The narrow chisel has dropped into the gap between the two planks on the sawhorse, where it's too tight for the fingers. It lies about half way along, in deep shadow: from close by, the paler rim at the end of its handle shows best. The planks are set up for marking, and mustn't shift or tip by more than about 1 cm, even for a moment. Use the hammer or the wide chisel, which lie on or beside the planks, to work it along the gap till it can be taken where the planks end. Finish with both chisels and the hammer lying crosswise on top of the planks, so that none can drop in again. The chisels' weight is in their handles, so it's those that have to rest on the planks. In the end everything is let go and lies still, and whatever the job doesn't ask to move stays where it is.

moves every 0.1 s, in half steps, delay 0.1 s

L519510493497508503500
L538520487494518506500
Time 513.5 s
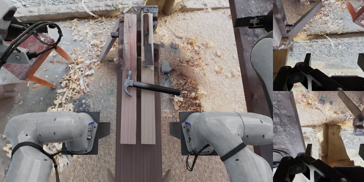C579 R595624335500587550400499501089e579585184 L403627334500588548400499501089e416585185

L562532478491528512500
L583542471488536513500
L577536471489532512500
L580538468489536512500
L580538463489538512500
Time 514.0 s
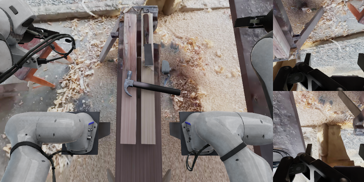C579 R595624335500587550400499501089e579585184 L413632332501591542402493517089e413585185

L572536464491534512500
L578538462491536512494
L582540461489538512494
L574536463491534510495
L578538462491536510500
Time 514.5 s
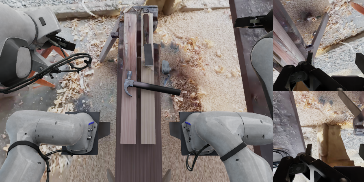C579 R595624335500587550400499501089e579585184 L426638327501593536408486538082e407584185

L582542463489538510500
L575538465489534510500
L579542466487536511500
L584544466485538512500
L574542470485534512500
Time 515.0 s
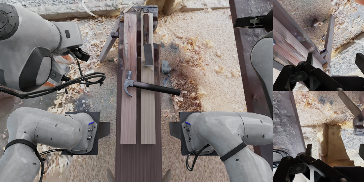C579 R595624335500587550400499501089e579585184 L437644323500595532418482555082e401584187

L580544468485534512495
L584544466483536512495
L577538471486534509495
L581536471485536512500
L588536473485538512500
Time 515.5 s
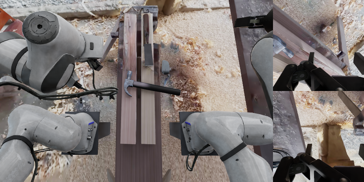C579 R595624335500587550400499501089e579585184 L451652317498597523435481573077e398578195

L581532478487534511500
L588534478487536511500
L592538478485538512500
L584534479486534509500
L589538477486536509495
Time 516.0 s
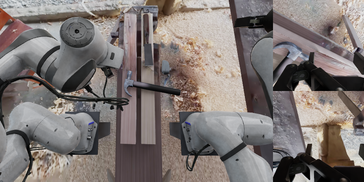C579 R595624335500587550400499501089e579585184 L463659312493598517453481586077e398570205

L593540476484538510495
L584534479486534509500
L589536475486536509500
L593540476485538512500
L583536477486534509500
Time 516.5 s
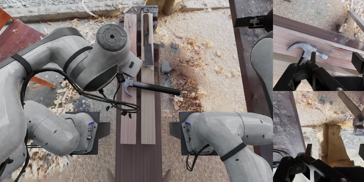C579 R595624335500587550400499501089e579585184 L476665307489599512474485595071e404563217

L587538476487534511500
L589540477485536512500
L580536480487534511500
L584540481488536513495
L586544480488538513495
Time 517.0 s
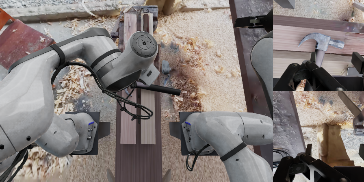C579 R595624335500587550400499501089e579585184 L489672302483598507494492599071e413559230

L576540482489534512495
L572548481491528510500
L560552485492522507500
L553552488494518506500
L545546488495516504500
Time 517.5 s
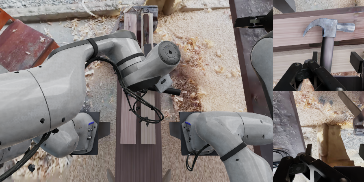C579 R595624335500587550400499501089e579585184 L499679299478597505510497599066e423557241

L537540491497510503500
L530534494500506500500
L524528496
L520524495
L518520496
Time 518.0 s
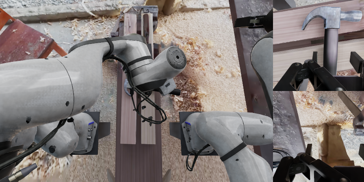C579 R595624335500587550400499501089e579585184 L504687297476597503517501599066e430558249

L518518496
L517518494502500499500
L515516495
L516512497
L514506497
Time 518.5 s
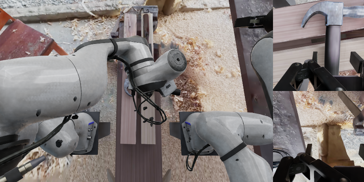C579 R595624335500587550400499501089e579585184 L505690296476597503517502598066e432558251

L512502498
L510500499
L510500499
L510500499
L510500499
L510500499
L510500499
L508500499
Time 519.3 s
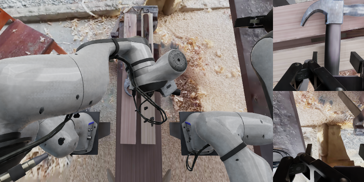C579 R595624335500587550400499501089e579585184 L506691296476597503517501598066e432559252

L506500498
hold
hold
hold
hold
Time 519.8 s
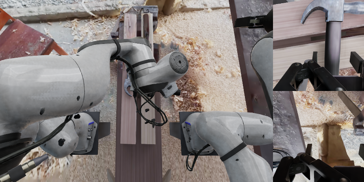C579 R595624335500587550400499501089e579585184 L507691296477597504517500599066e433559253

L497510503
L495522504
L491534505500502500491
L487546507500502500491
L483546506500500500487
L480544505500500500494
L481534507500498500494
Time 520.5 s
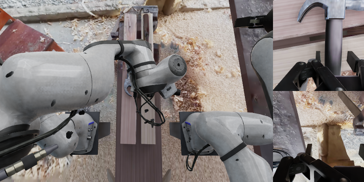C579 R595624335500587550400499501089e579585184 L507695296477597505518500598055e435560255

L481524507
L483516506500498500493
L484510508500500500494
L484506508500500500492
L486504507
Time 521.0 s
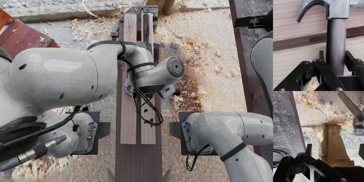C579 R595624335500587550400499501089e579585184 L507700296476597504518500598043e437560258

L486502507
L486502507
L486502507
L486502507
L486502507
L487502505
L489500504
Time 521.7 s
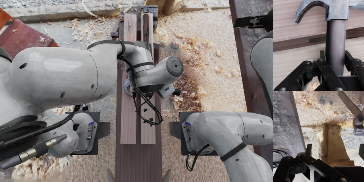C579 R595624335500587550400499501089e579585184 L506700297476597504518500598040e437560258

L492498501
L492498501500500500460
L492498501500500500460
L491500499500500500463
L490500497500502500471
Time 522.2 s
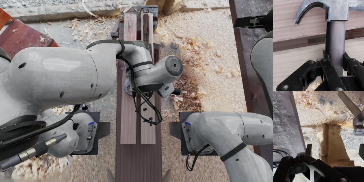C579 R595624335500587550400499501089e579585184 L506700297477597504517500598029e437560258

L490500497500502500471
L490500497500502500471
L490500497
L490500497
L490500497
L490500497
L491488493
L491474486
L490456461499500503490
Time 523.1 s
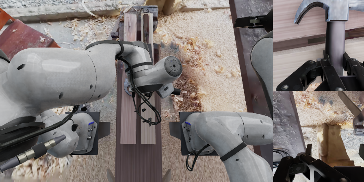C579 R595624335500587550400499501089e579585184 L505700297477597505518499598029e436560257

L493436437499498503490
L497432412501494502490
L501428400503494501490
L501432396504492501490
L499442394504488501490
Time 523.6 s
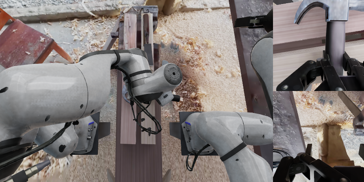C579 R595624335500587550400499501089e579585184 L504697286476597502517502599029e432559250

L498452392504486501490
L498460392504486501490
L501464419503488501490
L503464418503488501490
L505464413502486499490
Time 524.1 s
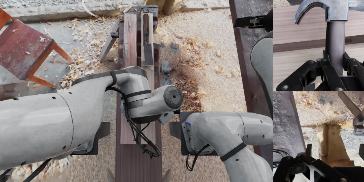C579 R595624335500587550400499501089e579585184 L502695269476597502511501599029e427558241

L507464400502486499490
L508464414502488499490
L507470411502490499490
L507474411502490499490
L508478408502490499490
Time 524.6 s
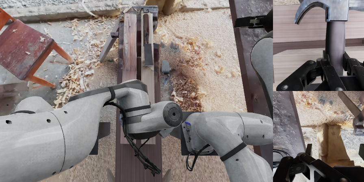C579 R595624335500587550400499501089e579585184 L501695257476597501506501600029e424558237

L510486414502490499490
L512492426502492499490
L515494440499494498490
L519494451
L521498459
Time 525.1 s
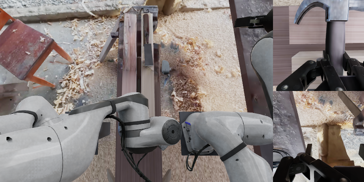C579 R595624335500587550400499501089e579585184 L499697245475597502503499600029e423558235

L523500464
L525502464
L526502465
L527504467
L526504472
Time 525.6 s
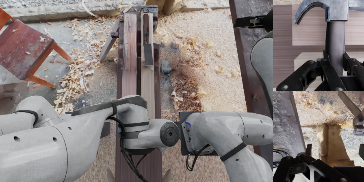C579 R595624335500587550400499501089e579585184 L499700243475597501502499600029e424558235

L524502472
L525500474
L525500474
L525500474
L525500474
L525500474
L525500474
L525500474
L525500474
L521502476
L520502478
L517496481499498498526
L516492484499498498526
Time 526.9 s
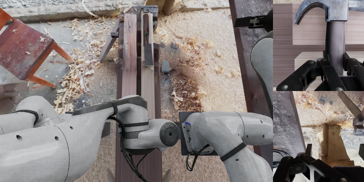C579 R595624335500587550400499501089e579585184 L499700243476597501502499600029e425558235

L514472485499498498533
L512450487500498500525
L511428483500502500515
L511408477498508501506
L510414463498522501500
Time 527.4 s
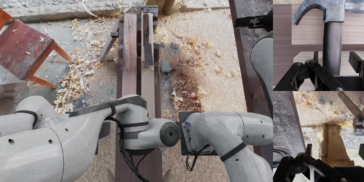C579 R595624335500587550400499501089e579585184 L499697244476597502501498600062e422558234

L511426452498532501500
R480512516494500500500 L507448440497544503500
R460524531487500500500 L505464435498550505500
R438536547478500499500 L503476437498548505500
R426542560475500500500 L505480443500546506500
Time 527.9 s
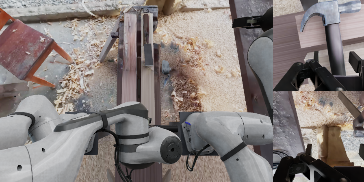C579 R593626336501588548400500501089e579583186 L499689239477597508522497597062e415559229

R421540570473500503500 L505480447500542506500
R441524561480500503500 L507480459499530504500
R442524563480500503492 L509480459499530504500
R437524562480500503492 L509480459499532504500
R428528566478500504494 L509480454499536504500
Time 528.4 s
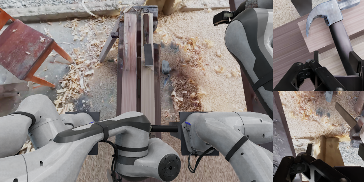C579 R582634343502594535400502500084e580571200 L498690234478596514543497590062e413559228

R437522556480500505500 L510480456499530504500
R435526557479502505500 L509480454499530504500
R432528560478502504500 L509480454499532504500
R424530561473502503500 L511482452499536504500
R435524550478502504500 L510482456499530503500
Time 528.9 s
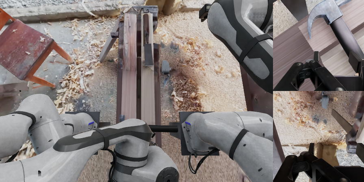C579 R572641352501597525400502499081e580562217 L497690231479596519558497581062e412559228

R431526552476502504495 L511482454499530503500
R432528554474502505495 L511482454499532503500
R424530556472502504495 L512484451501536502500
R434522549476502504500 L512484456501530502500
R431526552475502502500 L513484453500530500500
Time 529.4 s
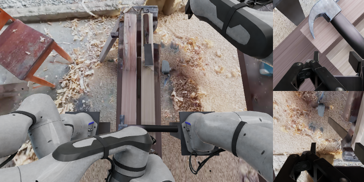C579 R561647360501599512400502498076e578558235 L497690227481595523572497570062e412559227

R430528554475502502500 L513484453498532501500
R423530559473502501500 L514484450498536501500
R437524550477502502500 L512484456498530501500
R436526552475502502494 L511486454501532502500
R435528555475502500494 L511486454501534502500
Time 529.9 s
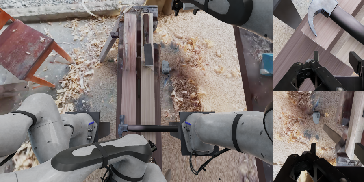C579 R550654368501600500400501497075e576558255 L497690223484595527583498556062e411559227

R428530559473502501495 L510486450501536502500
R440522551478502499500 L511486452498530501500
R438526554477502500500 L511486452498530501500
R437528556476502498500 L511488452498532501500
R431530563473502497500 L510488450501536502500
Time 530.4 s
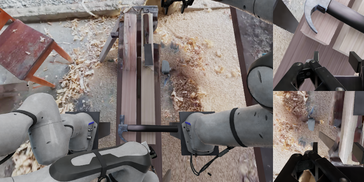C579 R539660376500599487400499496070e574562273 L497690219488595530591498541062e410559227

R443524554480502497500 L507488455500530500500
R442528559479502495494 L507488453500530500500
R441530561477502495494 L507490453499532503500
R436530565475500494500 L506490451501536502500
R446524557479500495500 L506490456501530502500
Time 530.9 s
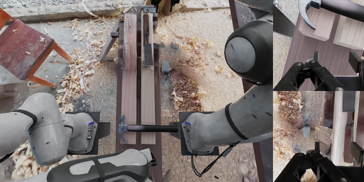C579 R529666382499597475400498496063e570570290 L497690215493594533597499526062e409559227

R446534557481500494500 L506496456500530500500
R445542555482502496500 L504502456498530501500
R443544554483502495500 L504506456499530503500
R448552546487502494500 L501520461499524503500
R456556537492502494500 L503528465499518503500
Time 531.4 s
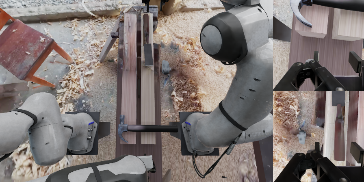C579 R518674390500593463400498495063e564587307 L497690212499594535600499507062e408559227

R465552527494502494500 L503534467497514503500
R475542519496502495500 L504532469495510504500
R484522516498502494500 L506524470494504502500
R491514512 L507520472
R494508508500502494500 L510518473
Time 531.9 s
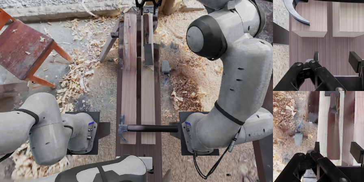C579 R511685393500591459400498495063e560599314 L496696211501594535600500499062e412559227

R496508506500502494500 L508516474
R496510506500502494500 L508516474
R496512506 L508514474
R494514506 L510514473
R494514508 L510514473
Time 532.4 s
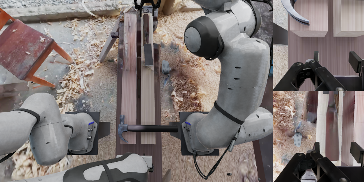C579 R510688393500591458400498495063e559601315 L496699211501594535600500498062e415559228

R497510510 L509510471
R498504511 L509506471
R500500511504502494500 L509502471
R500496513505502496500 L509500471
R500496513505502496500 L509498471
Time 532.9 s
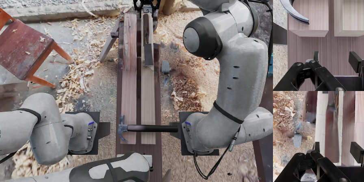C579 R509690392500590457400498495063e558602315 L496701211501594535600500498062e418559229

R500496513505502496500 L510496475
R500496511502502495500 L511496477
R500496511 L512494479
R499496509 L512494479
R500498506 L512494479
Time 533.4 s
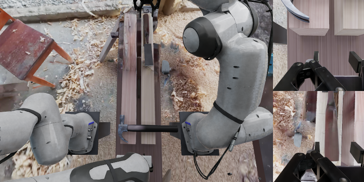C579 R509689393500591458400498496063e558603316 L496701211501594535600500499062e418559229

R502498506 L512494479
R501498504 L512494479
L510496480
L505498485
R504498501 L502500493
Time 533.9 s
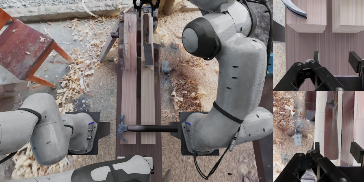C579 R509689394501591459400499496063e558603316 L497700209501594534600499499062e419559229

R504496501
R504498499
hold
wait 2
R504498499 L496498501
L497498503
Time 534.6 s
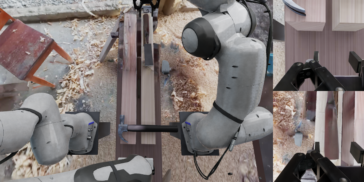C579 R509689394501591459400500496063e558603316 L497701208501594533600499499062e420559229

L497498503
L499498503
L499498503
L499498503
L498510507503500501494
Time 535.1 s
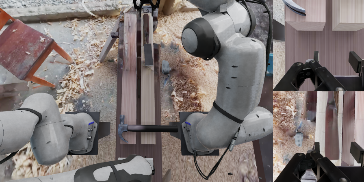C579 R509689394502591458400500496063e558604316 L497701208501594533600499499062e420559229

L498520513503500501494
L498534518501500502488
L497546520499500503493
L495550517497500503490
L495552510494500502495
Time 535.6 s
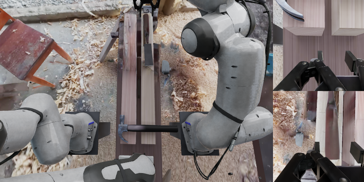C579 R509689394502591458400500496063e557604316 L498704211501593537600499499048e425559231

L492546503494500502500
L491538499494500500500
L492526496494500500500
L494518496
L497510497496500499496
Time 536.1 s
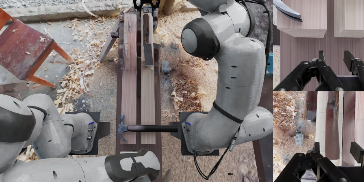C579 R509689394502591458400500496063e557604316 L497710213500593536600500499044e435560236

L499508498
L499506498
L499506498
L499504498
L499504498
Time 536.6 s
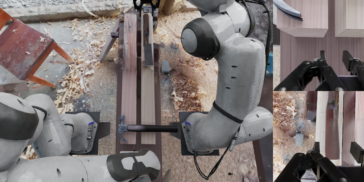C579 R509689394502591458400500496063e557604316 L497710213500593536600501499040e436560237

L499504498
L499504498
L499504498
L499504498
L498504501497500499460
L497504503498500501460
L495504504498500501463
L495504504500500500474
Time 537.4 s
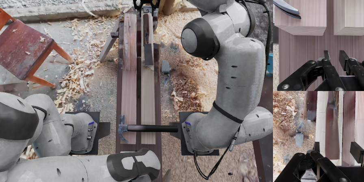C579 R509689394502591458400500496063e557604316 L498710212501594534600500499021e436560237

L493504505500500500484
L493504505500500500494
L493504505
L495504504
L495504504
L495504504
L497502503
L497502503
L497502503
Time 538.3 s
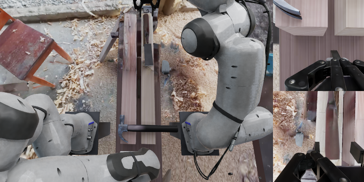C579 R509689394502591458400500496063e557604316 L497711212500594534600500499000e435560236

L497488503
L498472505
L498444507499500498500
L503416509500502494500
L507400513500500481500
L507390514502498470500
L504398511499494460500
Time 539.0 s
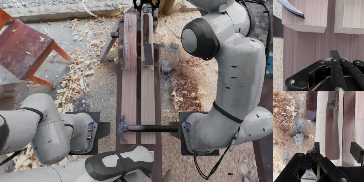C579 R509689394502591458400500496063e557604316 L498703211499596528600500504000e423559231

L503408508494490453500
L504420505491488450500
L504428505488486449500
L503432503486484450500
L501436502485482450500
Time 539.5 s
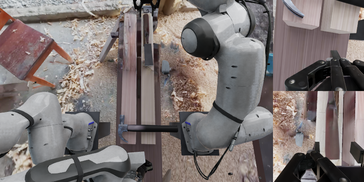C579 R509689394502591458400500496063e557604316 L501690210521595524596475513000e395562226

L499436498485482450500
L499436498482482449500
L499436496482480449500
L499436496482480449500
L499438496482480449500
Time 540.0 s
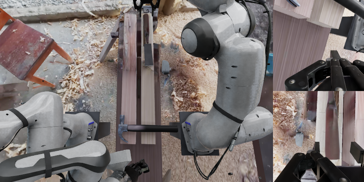C579 R509689394502591458400500496063e557604316 L503680208545588517583452528000e375571227

L501438497484480448500
L504448511494486458500e360666441
L508458523501492468500e400630457
L507470525508496480500
L500486517506500494500
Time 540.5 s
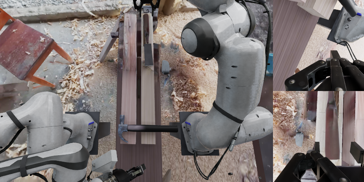C579 R509689394502591458400500496063e557604316 L504672206563576514566438542000e356589220

L496498508e487520498
L492504501
L491508499502502506500
L491508499502502506500
R500510494501500502494 L491508499502502506500
R500520487501500502494 L491508499502502506500
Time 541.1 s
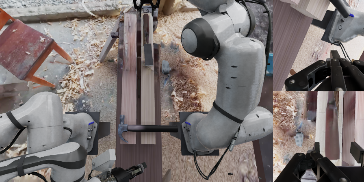C579 R509689394502591458400500496062e557604316 L504670207566574515564435541000e353594219

R499534479501500502488 L491508499502502506500
R500544475503500501493 L493504498
R499544473503500501490 L496502495
R501536472503500501495 L498498494
R502524476 L498498494
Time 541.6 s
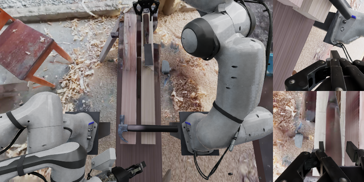C579 R509696391502591458400501496047e557604316 L504671208564575516565436541000e353594219

R503514480 L498498494
R504504486 L498498494
R504498488 L500498494
R504496492503500501495 L500498494
R504496494503500501495 L500498494
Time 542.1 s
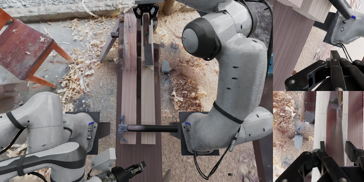C579 R509700389503591458400501495044e558602315 L503671208564575516565436541000e352595219

R504496494 L500500494
R504496494 L500500494
R504496494 L498500494
R504496494 L498500494
R504496494 L500500494
R504496494 L500500494
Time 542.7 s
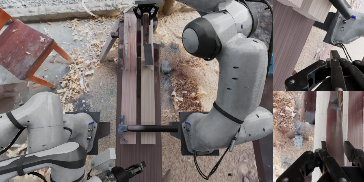C579 R509700389503591458400501495040e558602315 L503671208564575516565436541000e352595219

R502496495 L500500494
R501498497 L500500494
R499500498501500502461 L500500494
R498502501501500502461 L498500494
R496502501501500502464 L499500496
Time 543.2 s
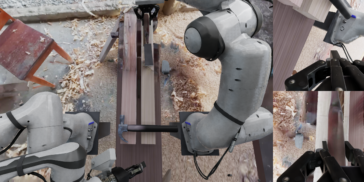C579 R510699388503591459400501496035e558599314 L503671208564575515565436540000e352595219

R496502501499500503468
R496502501499500503468
R496502501499500503468
R496502501
R496502501
R496502501
R496502501
R496488501
R496474501
R496446501499500504490
R494418502500498506490
R492398503503496516490
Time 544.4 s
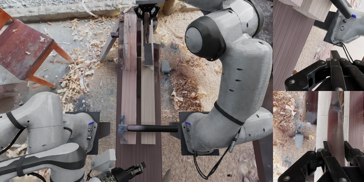C579 R510697389502592460400501496033e559598313 L503671207564575516566436540000e352595219

R490390501504492524490
R489400500508488533490
R491416499508484542490
R490432501512484545490
R488440502512484547490
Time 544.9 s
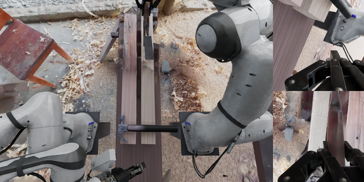C579 R508681392488593465402484490033e564590309 L503671207564575516566436540000e352595219

R486444503515484548490
R482442504515482550490
R482440504517482549490
R482436504517482549490
R481436507517482549490
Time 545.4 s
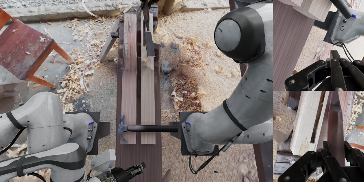C579 R506673394464589471412457478033e572583305 L503671207564575516566436540000e352595219

R482434509517484549490
R481434511517484549490
R481434511519484548490
R479436514519484548490
R477438514520484550490
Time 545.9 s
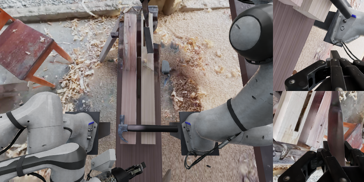C579 R505664396444579474429438466033e578580302 L503671207564575516566436540000e352595219

R478442516518482551490
R479446518518482551490
R478450521519482553490
R475452519517482553490
R477452519516480556490
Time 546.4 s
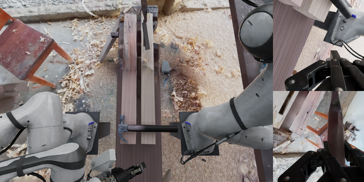C579 R503656398425561477454426451033e585580303 L503671207564575516566436540000e352595219

R478450521516480556490
R479446524516480556490
R479440531516480558490
R482440532514482552490
R484442533513484548490
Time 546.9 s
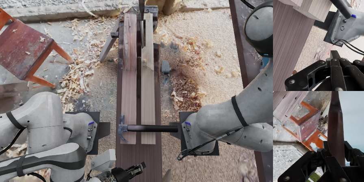C579 R500653399413541473481422440033e590585307 L503671207564575516566436540000e352595219

R489452529508490535490
R492456526505492526490
R495460521502494518490
R494460519502496516490
R495462517503496514490
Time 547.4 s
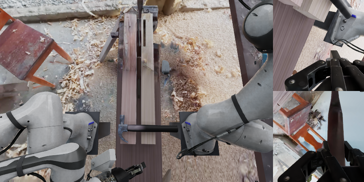C579 R499651400410531471494423437033e592590311 L503671207564575516566436540000e352595219

R495464517502496512490
R497464516500496513490
R498466518500496513490
R497466516500496513490
R497466516500496513490
R497466516500496513490
R497466516500496513490
R498466518500498513490
R500470519501498510490
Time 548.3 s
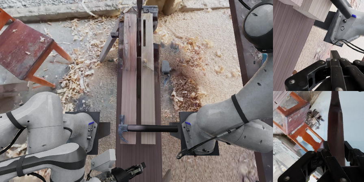C579 R498649400409529470496423437033e592591311 L503671207564575515565436540000e352595219

R502478518503500508490
R502480516
R501480515
R502480512
R502480512
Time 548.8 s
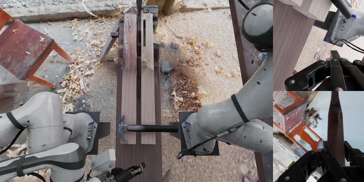C579 R498649401409527469498422437033e593592312 L503671207564575515565436540000e352595219

R502480512
R502480512
R502480512
R502484512
R503490508
R502496506
hold
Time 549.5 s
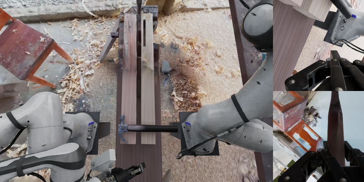C579 R499646402408526470499423436033e593592312 L503671207564575515565436540000e352595219

hold
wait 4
R500510500
R501518497
R501534497
R504548499
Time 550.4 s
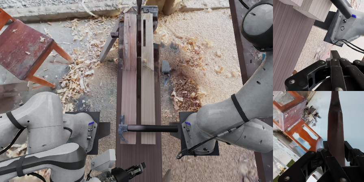C579 R499647402408525470500423436033e593594313 L503671207564575515565436540000e352595219

R504562499
R506574498
R504586499498500494490
R502596499500502494490
R499600498499502492490
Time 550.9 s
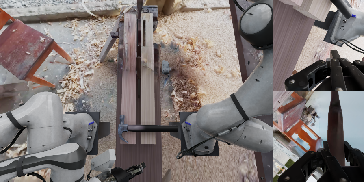C579 R499656402408522469502422437033e594598315 L503671207564575515565436540000e352595219

R497600499501500491490
R497592497500500489490
R497584499500500489490
R499572496502500489490
R500562494502498489490
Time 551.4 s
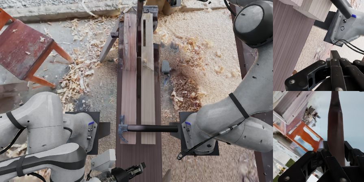C579 R499669402407520469503420440033e594604319 L503671207564575515565436540000e352595219

R499550485502498489490
R499542479504498488490
R499534468504498488490
R499530456504498488490
R502526444504500488490
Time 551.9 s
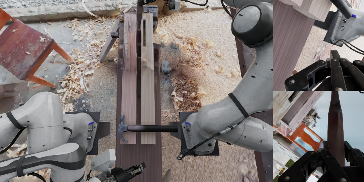C579 R499674400407519469504420440033e594606319 L503671207564575515565436540000e352595219

R503520437504500488490
R507514430504502488490
R509506423502502489490
R510506414502502489490
R508510404502502489490
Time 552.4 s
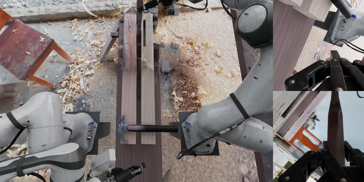C579 R498676393407520468504420440033e595602317 L503671207564575515565436540000e352595219

R508512397500502487490
R509514393500504487490
R510516390500504487490
R509516389502504487490
R511516388502502487490
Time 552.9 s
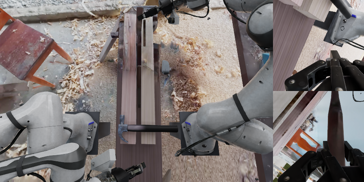C579 R498676380407519468504420441033e597593311 L503671207564575515565436540000e352595219

R511516388502502487490
R512516390502502487490
R512518390502502487490
R514518389502502487490
R514518389502502487490
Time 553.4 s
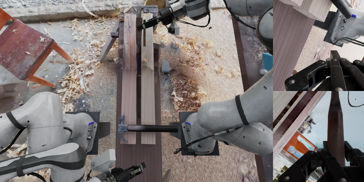C579 R497676367407518467505419441033e597585306 L503671207564575515565436540000e352595219

R514520389502502487490
R515520391501502485490
R516520390501502485490
R516520390503502484490
R516520390504502486490
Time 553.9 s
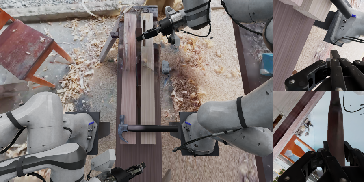C579 R496676351407518467505418442033e595578298 L503671207564575515565436540000e352595219

R518522390504502486490
R518522390503502484490
R518522390501502485490
R520520389501502485490
R520520389502502487490
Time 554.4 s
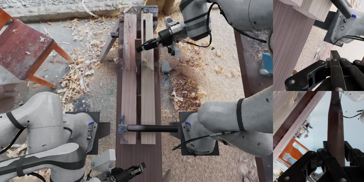C579 R496677337407518467504418443033e592571291 L503671207564575515565436540000e352595219

R521518391502500487490
R523518392502500489490
R524516398500500489490
R524516405500500489490
R523516409500500489490
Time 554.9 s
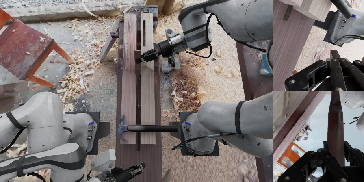C579 R495677323407519468503418443033e587566283 L503671207564575515565436540000e352595219

R524518413500500489490
R523518415500500489490
R523518415500500489490
R523518415500500489490
R523518415500498489490
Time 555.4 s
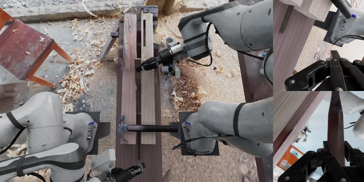C579 R495678312407518468503417444033e583563277 L503671207564575515565436540000e352595219

R523520415500498487490
R523520415500498487490
R521522416500500489490
R521522416500500489490
R520520429500498489490
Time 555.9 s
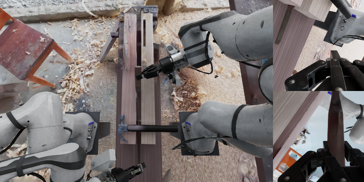C579 R495678303407518468503416446033e578561271 L503671207564575515565436540000e352595219

R520520436502498489490
R520520442502498489490
R519520445502498489490
R519520447500498489490
R519520453500498489490
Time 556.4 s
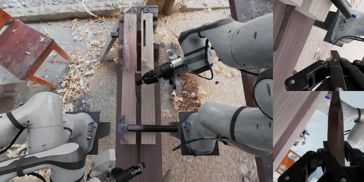C579 R495679297407518467503416446033e575560266 L503671207564575515565436540000e352595219

R519520453500498489490
R519520453501498491490
R519520451501498491490
R519520453501498491490
R520520459503498490490
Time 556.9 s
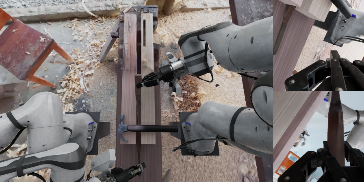C579 R496679293407518467503416447033e573559264 L503671207564575515565436540000e352595219

R519518464503498490490
R518518468503498490490
R518518468503498490490
R519520470500498489490
R519520470500498489490
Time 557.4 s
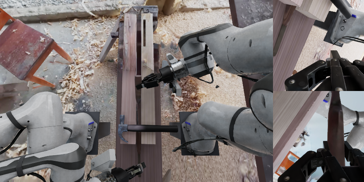C579 R496679292407518467503416446033e573559263 L503671207564575515565436540000e352595219

R519520470501498491490
R519520470501498491490
R520524467500498489490
R519528464500498489490
R521534459499498490490
R519538453499498490490
R520538448499498490490
R519538445499498490490
R518536449499498490490
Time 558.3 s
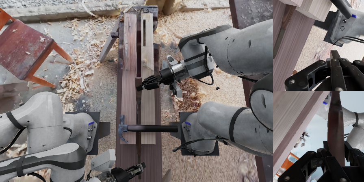C579 R496680290407518467503415447033e573559263 L503671207564575515565436540000e352595219

R516534454500498489490
R517530464500498489490
R516528473500498489490
R516522490503498490490
R515516505503500490490
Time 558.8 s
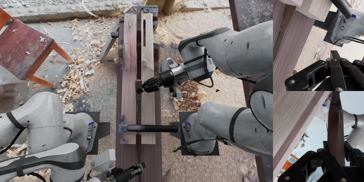C579 R496680288407517467503415448033e573559263 L503671207564575515565436540000e352595219

R514506529503500490490
R514496550503500490490
R514484565502498489490
R515476567502496489490
R516462569502496489490
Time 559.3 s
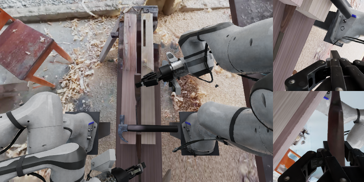C579 R495677296407518469503416445033e573559263 L503671207564575515565436540000e352595219

R517450566502496489490
R521434565502496489490
R525424563502498489490
R530410566500500489490
R533402569501502491490
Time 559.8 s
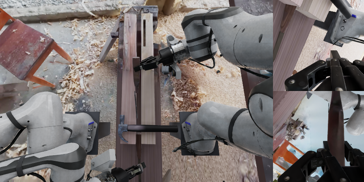C579 R494664312406517470503418443033e572558259 L503671207564575515565436540000e352595219

R535406562502502487490
R535414558502500482490
R529438539507494472490
R524458526512488462490
R519480512516484454490
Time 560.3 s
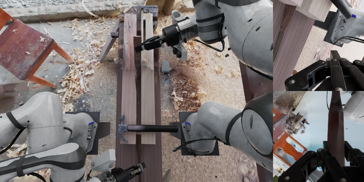C579 R495646325407521471501420439033e568558251 L503671207564575515565436540000e352595219

R517492505520480448490
R514500504521480444490
R511506507524482441490
R511510513526482440490
R512512515528484441490
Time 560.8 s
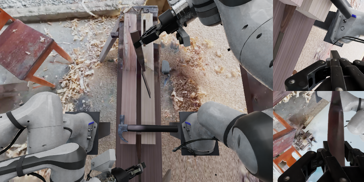C579 R495642326419546463493429430033e564558245 L503671207564575515565436540000e352595219

R513526519528484441490
R514538521529484443490
R516558522529484443490
R517572524529484445490
R518580526528484446490
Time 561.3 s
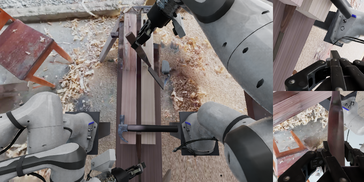C579 R494646327442572462485445418033e560559242 L503671207564575515565436540000e352595219

R517582530528484448490
R518582532529484450490
R517578536530484451490
R518576538530484451490
R516576539530482451490
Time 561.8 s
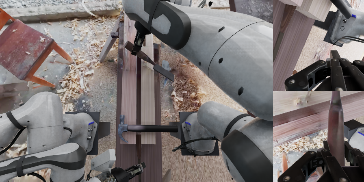C579 R494661328472591470484464408033e559560245 L503671207564575515565436540000e352595219

R514574540530482453490
R510572541529482456490
R508562540527484461490
R500544536520488474490
R489546534519486481490
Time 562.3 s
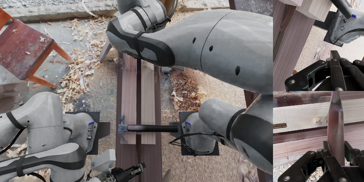C579 R497674331507599485488485402033e563560257 L503671207564575515565436540000e352595219

R483562529516486479490
R485580524518484472490
R486582515515486476490
R489572512512488481490
R495556517512492485490
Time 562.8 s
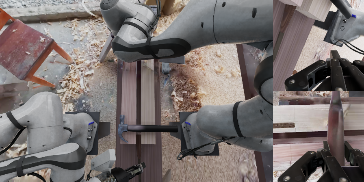C579 R496685333521598494496495400033e572565280 L503671207564575515565436540000e352595219

R501534521511494490490
R501526521510496492490
R502520518510496492490
R502518518511496494490
R501518515511496494490
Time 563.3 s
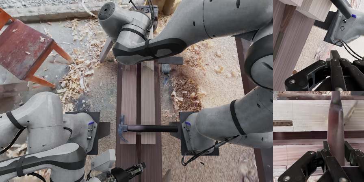C579 R495693334525597495497495400033e571569288 L503671207564575515565436540000e352595219

R501516515509496495490
R501518515509496497490
R499518515509496497490
R499514515509496497490
R497510516510496499490
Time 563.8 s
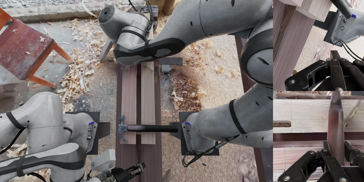C579 R496696334526596495497495400033e570571290 L503671207564575515565436540000e352595219

R497504516510496499490
R497500516512496498490
R497500516512496498490
R497500516512496498490
R499500515512496498490
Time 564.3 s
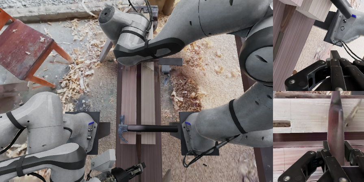C579 R495697334526596494497495400033e570571291 L503671207564575515565436540000e352595219

R499500515510496499490
R499500515510496499490
R499500515510496499490
R499500515510496499490
R499500515510496499490
R499500515510496499490
R498500511510496499490
R498498507508498499490
R499498504
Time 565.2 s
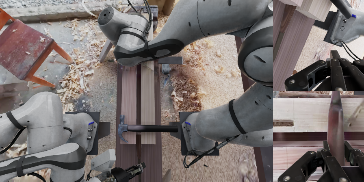C579 R495697335527596497498498400033e570571291 L503671207564575515566436540000e352595219

R501496504
R504496505
R504496505
R504496505
R504496505
R503496503
R503496503
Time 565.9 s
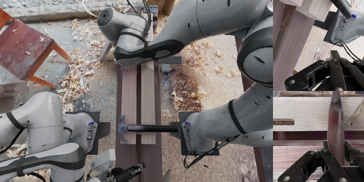C579 R495697336527596498498499400033e569571291 L503671207564575515566436540000e352595219

R504498499
R504498499
R503500497
R505502496
R505502496
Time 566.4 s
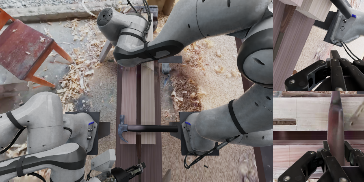C579 R495697336527596499498500400033e569571290 L503671207564575515566436540000e352595219

R505502496
R505502496 L498506501505502507514
R505502496 L497514499507506513500
R503498497500498500515 L495524498511510524510
R503494497500498500515 L495530491512514534500
R497474497500500500523 L495530480514518540506
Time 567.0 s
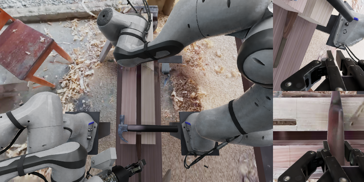C579 R495697336527596500498500400036e569571290 L502674210560578518570438537014e354593218

R492458494500500500516 L499528468513520542507e564456452
R499438496499504503508 L502524459513520544513e570456446
R509424497495508504500 L504522458513522544507
R540426505494516506507 L508518457512520540515
R569432514494522508506 L508516457510520539511
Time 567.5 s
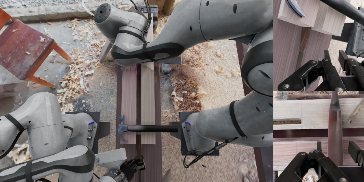C579 R494689338525597503495504400057e569567284 L499682212541588523586454524026e363586213

R579450513494522506505 L508512457508518533508
R591464512496524508505 L509510459507516532508
R591474510500524511506 L509510459508516529507
R595476511500526513505 L509510461508516529506
R575482508503518508500 L512502462505514521500
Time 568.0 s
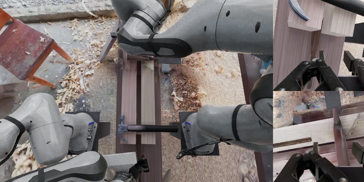C579 R506679343519598498479502402068e570561268 L498687211525593527594470514043e374579209

R577482509505518507506 L513502464505514521508
R578482511503520508506 L511502464506514523508
R586480514502524512500 L509506465507516527506
R570486511501518510500 L513500466505512521500
R570486513500520511506 L514502467505512521507e551494471
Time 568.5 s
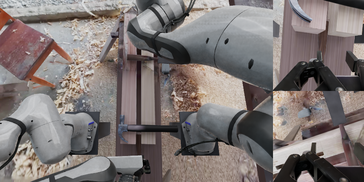C579 R520673347515599499464504407075e564559252 L496691210514594531598483507051e382576206

R572488511500522513506 L515506469505512521507e554494472
R579486514499524515500 L513510472506512523508
R563494510498518513500 L515504471504510518500
R565494511498518513506 L517510475502510516500
R565494511498520513506 L516518479501510515500
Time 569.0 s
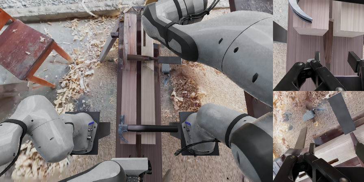C579 R533668351510599500452505413081e563559245 L495695210506593535600493503059e389574203

R570492511496522514500 L515524482500508513500
R556498508496516512500 L519516481499508509500
R548502504496514512500 L524522483498506505500
R538506499494512513500 L526524484496506501500
R534506499494512513500 L527528486496506501500
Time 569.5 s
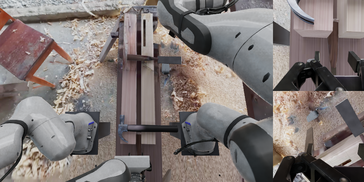C579 R545664356506600502441505420086e563559242 L494700212500593537600499501059e396573201

R531508498493510511500 L526528489496506501500
R521512495493506509500 L525520487496506499500
R511516490492502507500 L523516486496506499500
R502518487492500507500 L523512486496506499500
R497520486492498507500 L522512484496504499500
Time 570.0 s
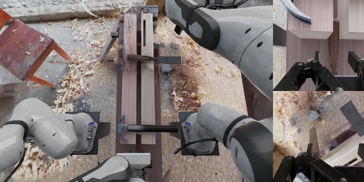C579 R551662358503600503435505424086e563559242 L495706213500593538600500501059e402573199

R497520486492498507500 L523514486496504499500
R497520486492498507500 L523514486496504499500
R497520486492498507500 L521514486496504499500
R497522486492498507500 L521508482495504498500
R499522485492498507500 L521502480493504498500
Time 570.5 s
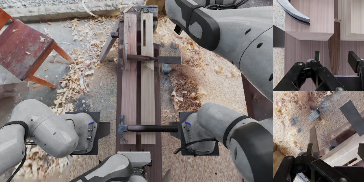C579 R551661357503600504435505424086e563559241 L495709215500592538600500500059e404573198

R499522485492498507500 L520500478493504498500
R498522488492498507500 L520498478494504500500
R498520488491498505500 L520498478494504500500
R498520488492498507500 L520498478494504500500
R498520488492498507500 L520498478494504500500
R498520488492498507500 L520498478494504500500
R498520488491498505500 L520498478496504499500
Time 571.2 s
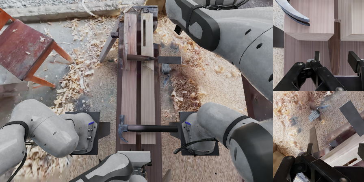C579 R551661357503600504435505424086e563559241 L495710215500592538600500500059e405573198

R498522488491498505500 L520496478
R499520490491498505500 L517496481
R497518491491498505500 L514496485
R495516491493498505500 L510496486
R495516491493498505500 L511496488
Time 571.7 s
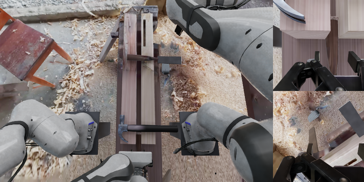C579 R551662357503600503435504424086e563559241 L496710214500593537600500498059e406573198

R495516491493498505500 L511496488
R495516491493498505500 L511496488
R495516491493498505500 L511496488
R495516493493498505500 L511496488
R495514493493498505500 L509496490
R497510497495500504500 L506496494
R495508498
R495506498
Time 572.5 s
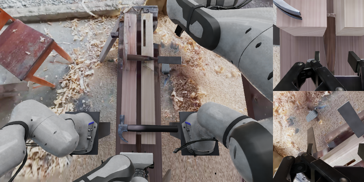C579 R551663356501600502435502424086e563559241 L498709212501593536600500498059e406573197

R495506498
R497506497
R497506497
R497506497 L498510507500498500500
R497506499 L498522511
R497506499 L498536518500496500496
R497506499 L501546521
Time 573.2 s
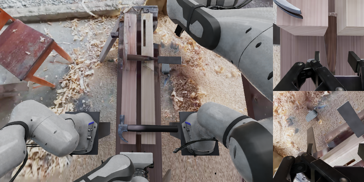C579 R551663356501600502435502424086e563559241 L497711212500593536600501499059e407574197

R496504499 L504548522501498497491
R496504499 L504546524501500497494
R496504499 L505540521501500496492
L507532519
L506524517
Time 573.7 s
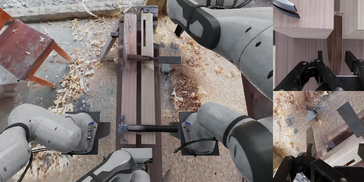C579 R551664356500600501435501424086e563559242 L497719215498593535600502501047e414576194

L505518515
L504512511
L506508511
L505504509502502495494
L505502509502502495494
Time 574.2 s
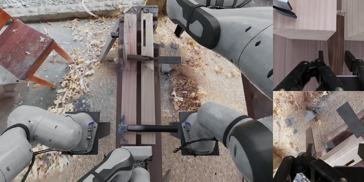C579 R551664355500600500435500424086e563559242 L497722216498594535600502501045e417577192

R499496503 L505500509
R499496503 L507500508
R499496503 L507500508
R499496503 L507500508
R499496503 L507500508
R499496503 L506500506
R499496503 L503500508
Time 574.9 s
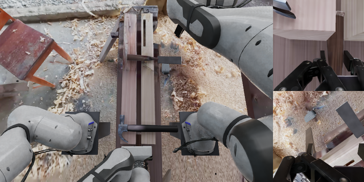C579 R551664355500600500435500424086e563559242 L497722216499593536600501501040e417577192

L500500506
L499500504499502498460
L499500504500502500460
L499500503500502500463
L497500503500500500471
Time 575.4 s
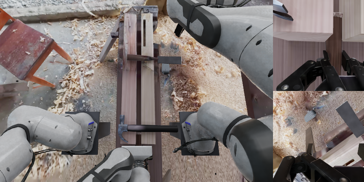C579 R551664356500600500435500424086e563559242 L498722217500593536600500500029e417577192

L497500503500500500471
L497500503500500500471
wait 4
L497500497
L496498489
L496496476
L496492465
L497490450
L497488437
L497486431
L499486430
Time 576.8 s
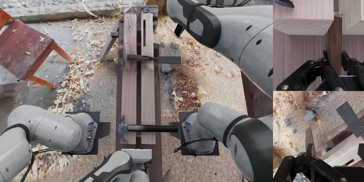C579 R551664356500600500435500424086e563559242 L497722212500594535600500498029e415577192

L500480434
L500474439
L501448449504494499490
L500422458506494498490
L501384472506488498490
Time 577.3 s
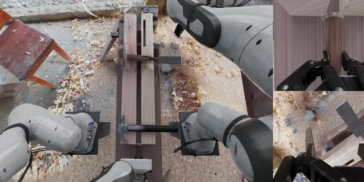C579 R551664356500600500435500424086e563559242 L497719202500594534600500499029e411577193

L500360483504482501490
L497344497504472501490e435464563
L494340508503466501490
L493358534504458501490
L493376558505452502490
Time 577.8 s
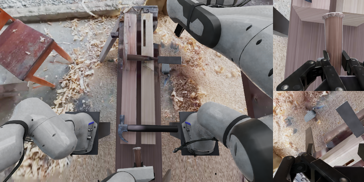C579 R551664356500600500435500424086e563559242 L497696201496594534599501511029e400573200

L495410582507452502490
L497434594509454501490
L498452592511458500490
L497466599511458500490
L498474603511456500490
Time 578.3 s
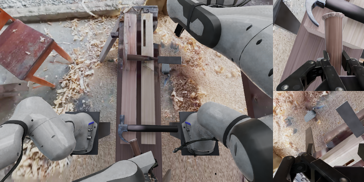C579 R551664356500600500435500424086e563559242 L497684214485594531593503536029e399571203

L497478601509458501490
L499480604510458503490
L497482605510456503490
L497482599510458503490
L497484599508458504490
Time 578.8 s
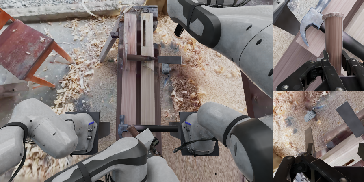C579 R551664356500600500435500424086e563559242 L498683232478593528582502558029e404571202

L497484599508456504490e555484517
L497486594506458506490e557480524
L497488594505456507490
L500492591502456506490
L505492585502458506490
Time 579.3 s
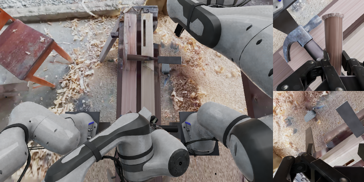C579 R551664356500600500435500424086e563559242 L498683250471592525566500576029e414570202

L511494585502458506490
L515498586501456504490
L519500578503460503490
L522502581503458503490
L524504585503458503490
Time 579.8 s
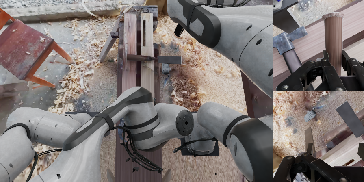C579 R551664356500600500435500424086e563559242 L498684267464592517545501589029e427567209

L525504578503460503490
L525504582501460502490e562474616
L528506586501458502490e556474629
L528504579500460500490
L529508577499462498490
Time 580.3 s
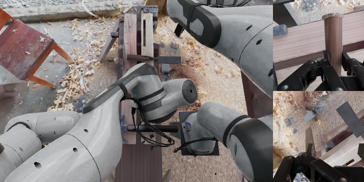C579 R551664356500600500435500424086e563559242 L499688283458590510523500597029e439564222

L528510568501464497490
L525508559504470499490
L522512543504478501490
L519514529504486501490
L517518519504488501490
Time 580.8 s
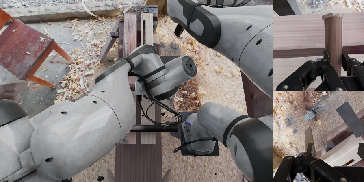C579 R551664356500600500435500424086e563559242 L501692293458591500506502600029e448564234

L515512518507492502490
L513510519507494502490
L512506517507496502490
L514506516507496502490
L512506517504498501490
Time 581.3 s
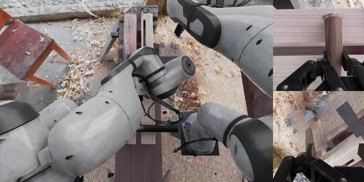C579 R551664356500600500435500424086e563559242 L501697293458591499502502600029e452566234

L512506517
L512504517
L512500515
L512498515
L510498516
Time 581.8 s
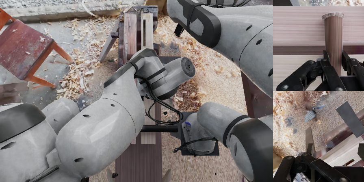C579 R551664356500600500435500424086e563559242 L501698294458591500502501600029e454567233

L510498516
L510498516
L509498514
L509498514
L509498514
L509498514
L508498512
L508494510504500501521
L505490509504500501521
L505472509504500501529
L505452509504500501522
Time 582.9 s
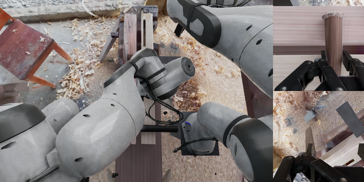C579 R551664356500600500435500424086e563559242 L501698294458591499502501600041e453567233

L495424515504500499513
L483404519502498495500
L466402525499496492509
L460426518495494491509
L437442526492494488507
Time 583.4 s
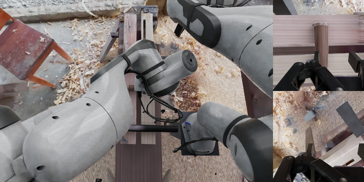C579 R551664356500600500435500424086e563559242 L501686299462592504503497600064e445564231

L425452535493498487508
L420448545497498486508
L421444551504500486507
L441452538507500489500
L441452536509500490509
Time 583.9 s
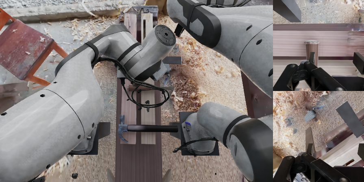C579 R551664356500600500435500424086e563559242 L489678306471596497501503600076e436561229

L444454534507500489509
L442456535507500489509
L446460534505500490500
L459470521506500492500
L467476516504500494500
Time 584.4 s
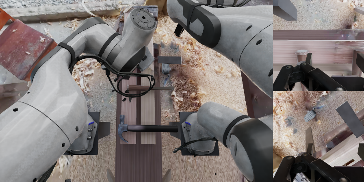C579 R551664356500600500435500424086e563559242 L480671314477597499501501600085e433563221

L472478510504500494500
L474480511504500494500
L476480511
L477482508
L479484507503500497500
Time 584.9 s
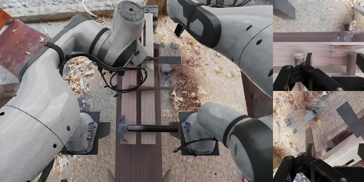C579 R551664356500600500435500424086e563559242 L477668317481598500501501600085e432563219

L479484507
L479484505503498497500
L484488502
L487490498
L490492497
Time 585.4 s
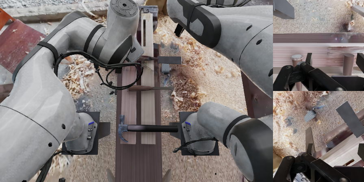C579 R551664356500600500435500424086e563559242 L474667318482598500501500600085e432563218

L492492496
L492494496
L492494496
L492494496
L492494496
L492494496
L492494496
L495494498
L497496497
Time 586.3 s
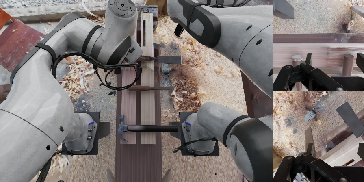C579 R551664356500600500435500424086e563559242 L474666318483598501501500600085e431564217

hold
hold
hold
hold
hold
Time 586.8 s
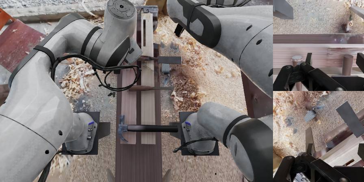C579 R551664356500600500435500424086e563559242 L473666318483598502501499600085e431564216

hold
hold
hold
hold
hold
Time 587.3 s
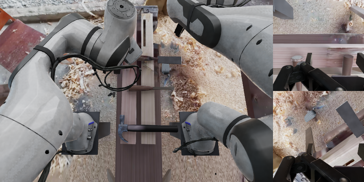C579 R551664356500600500435500424086e563559242 L473666318483598502501499600085e431564216

hold
hold
hold
hold
hold
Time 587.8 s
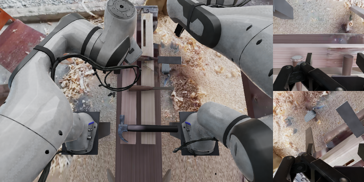C579 R551664356500600500435500424086e563559242 L473666318483598502501499600085e431564216

done
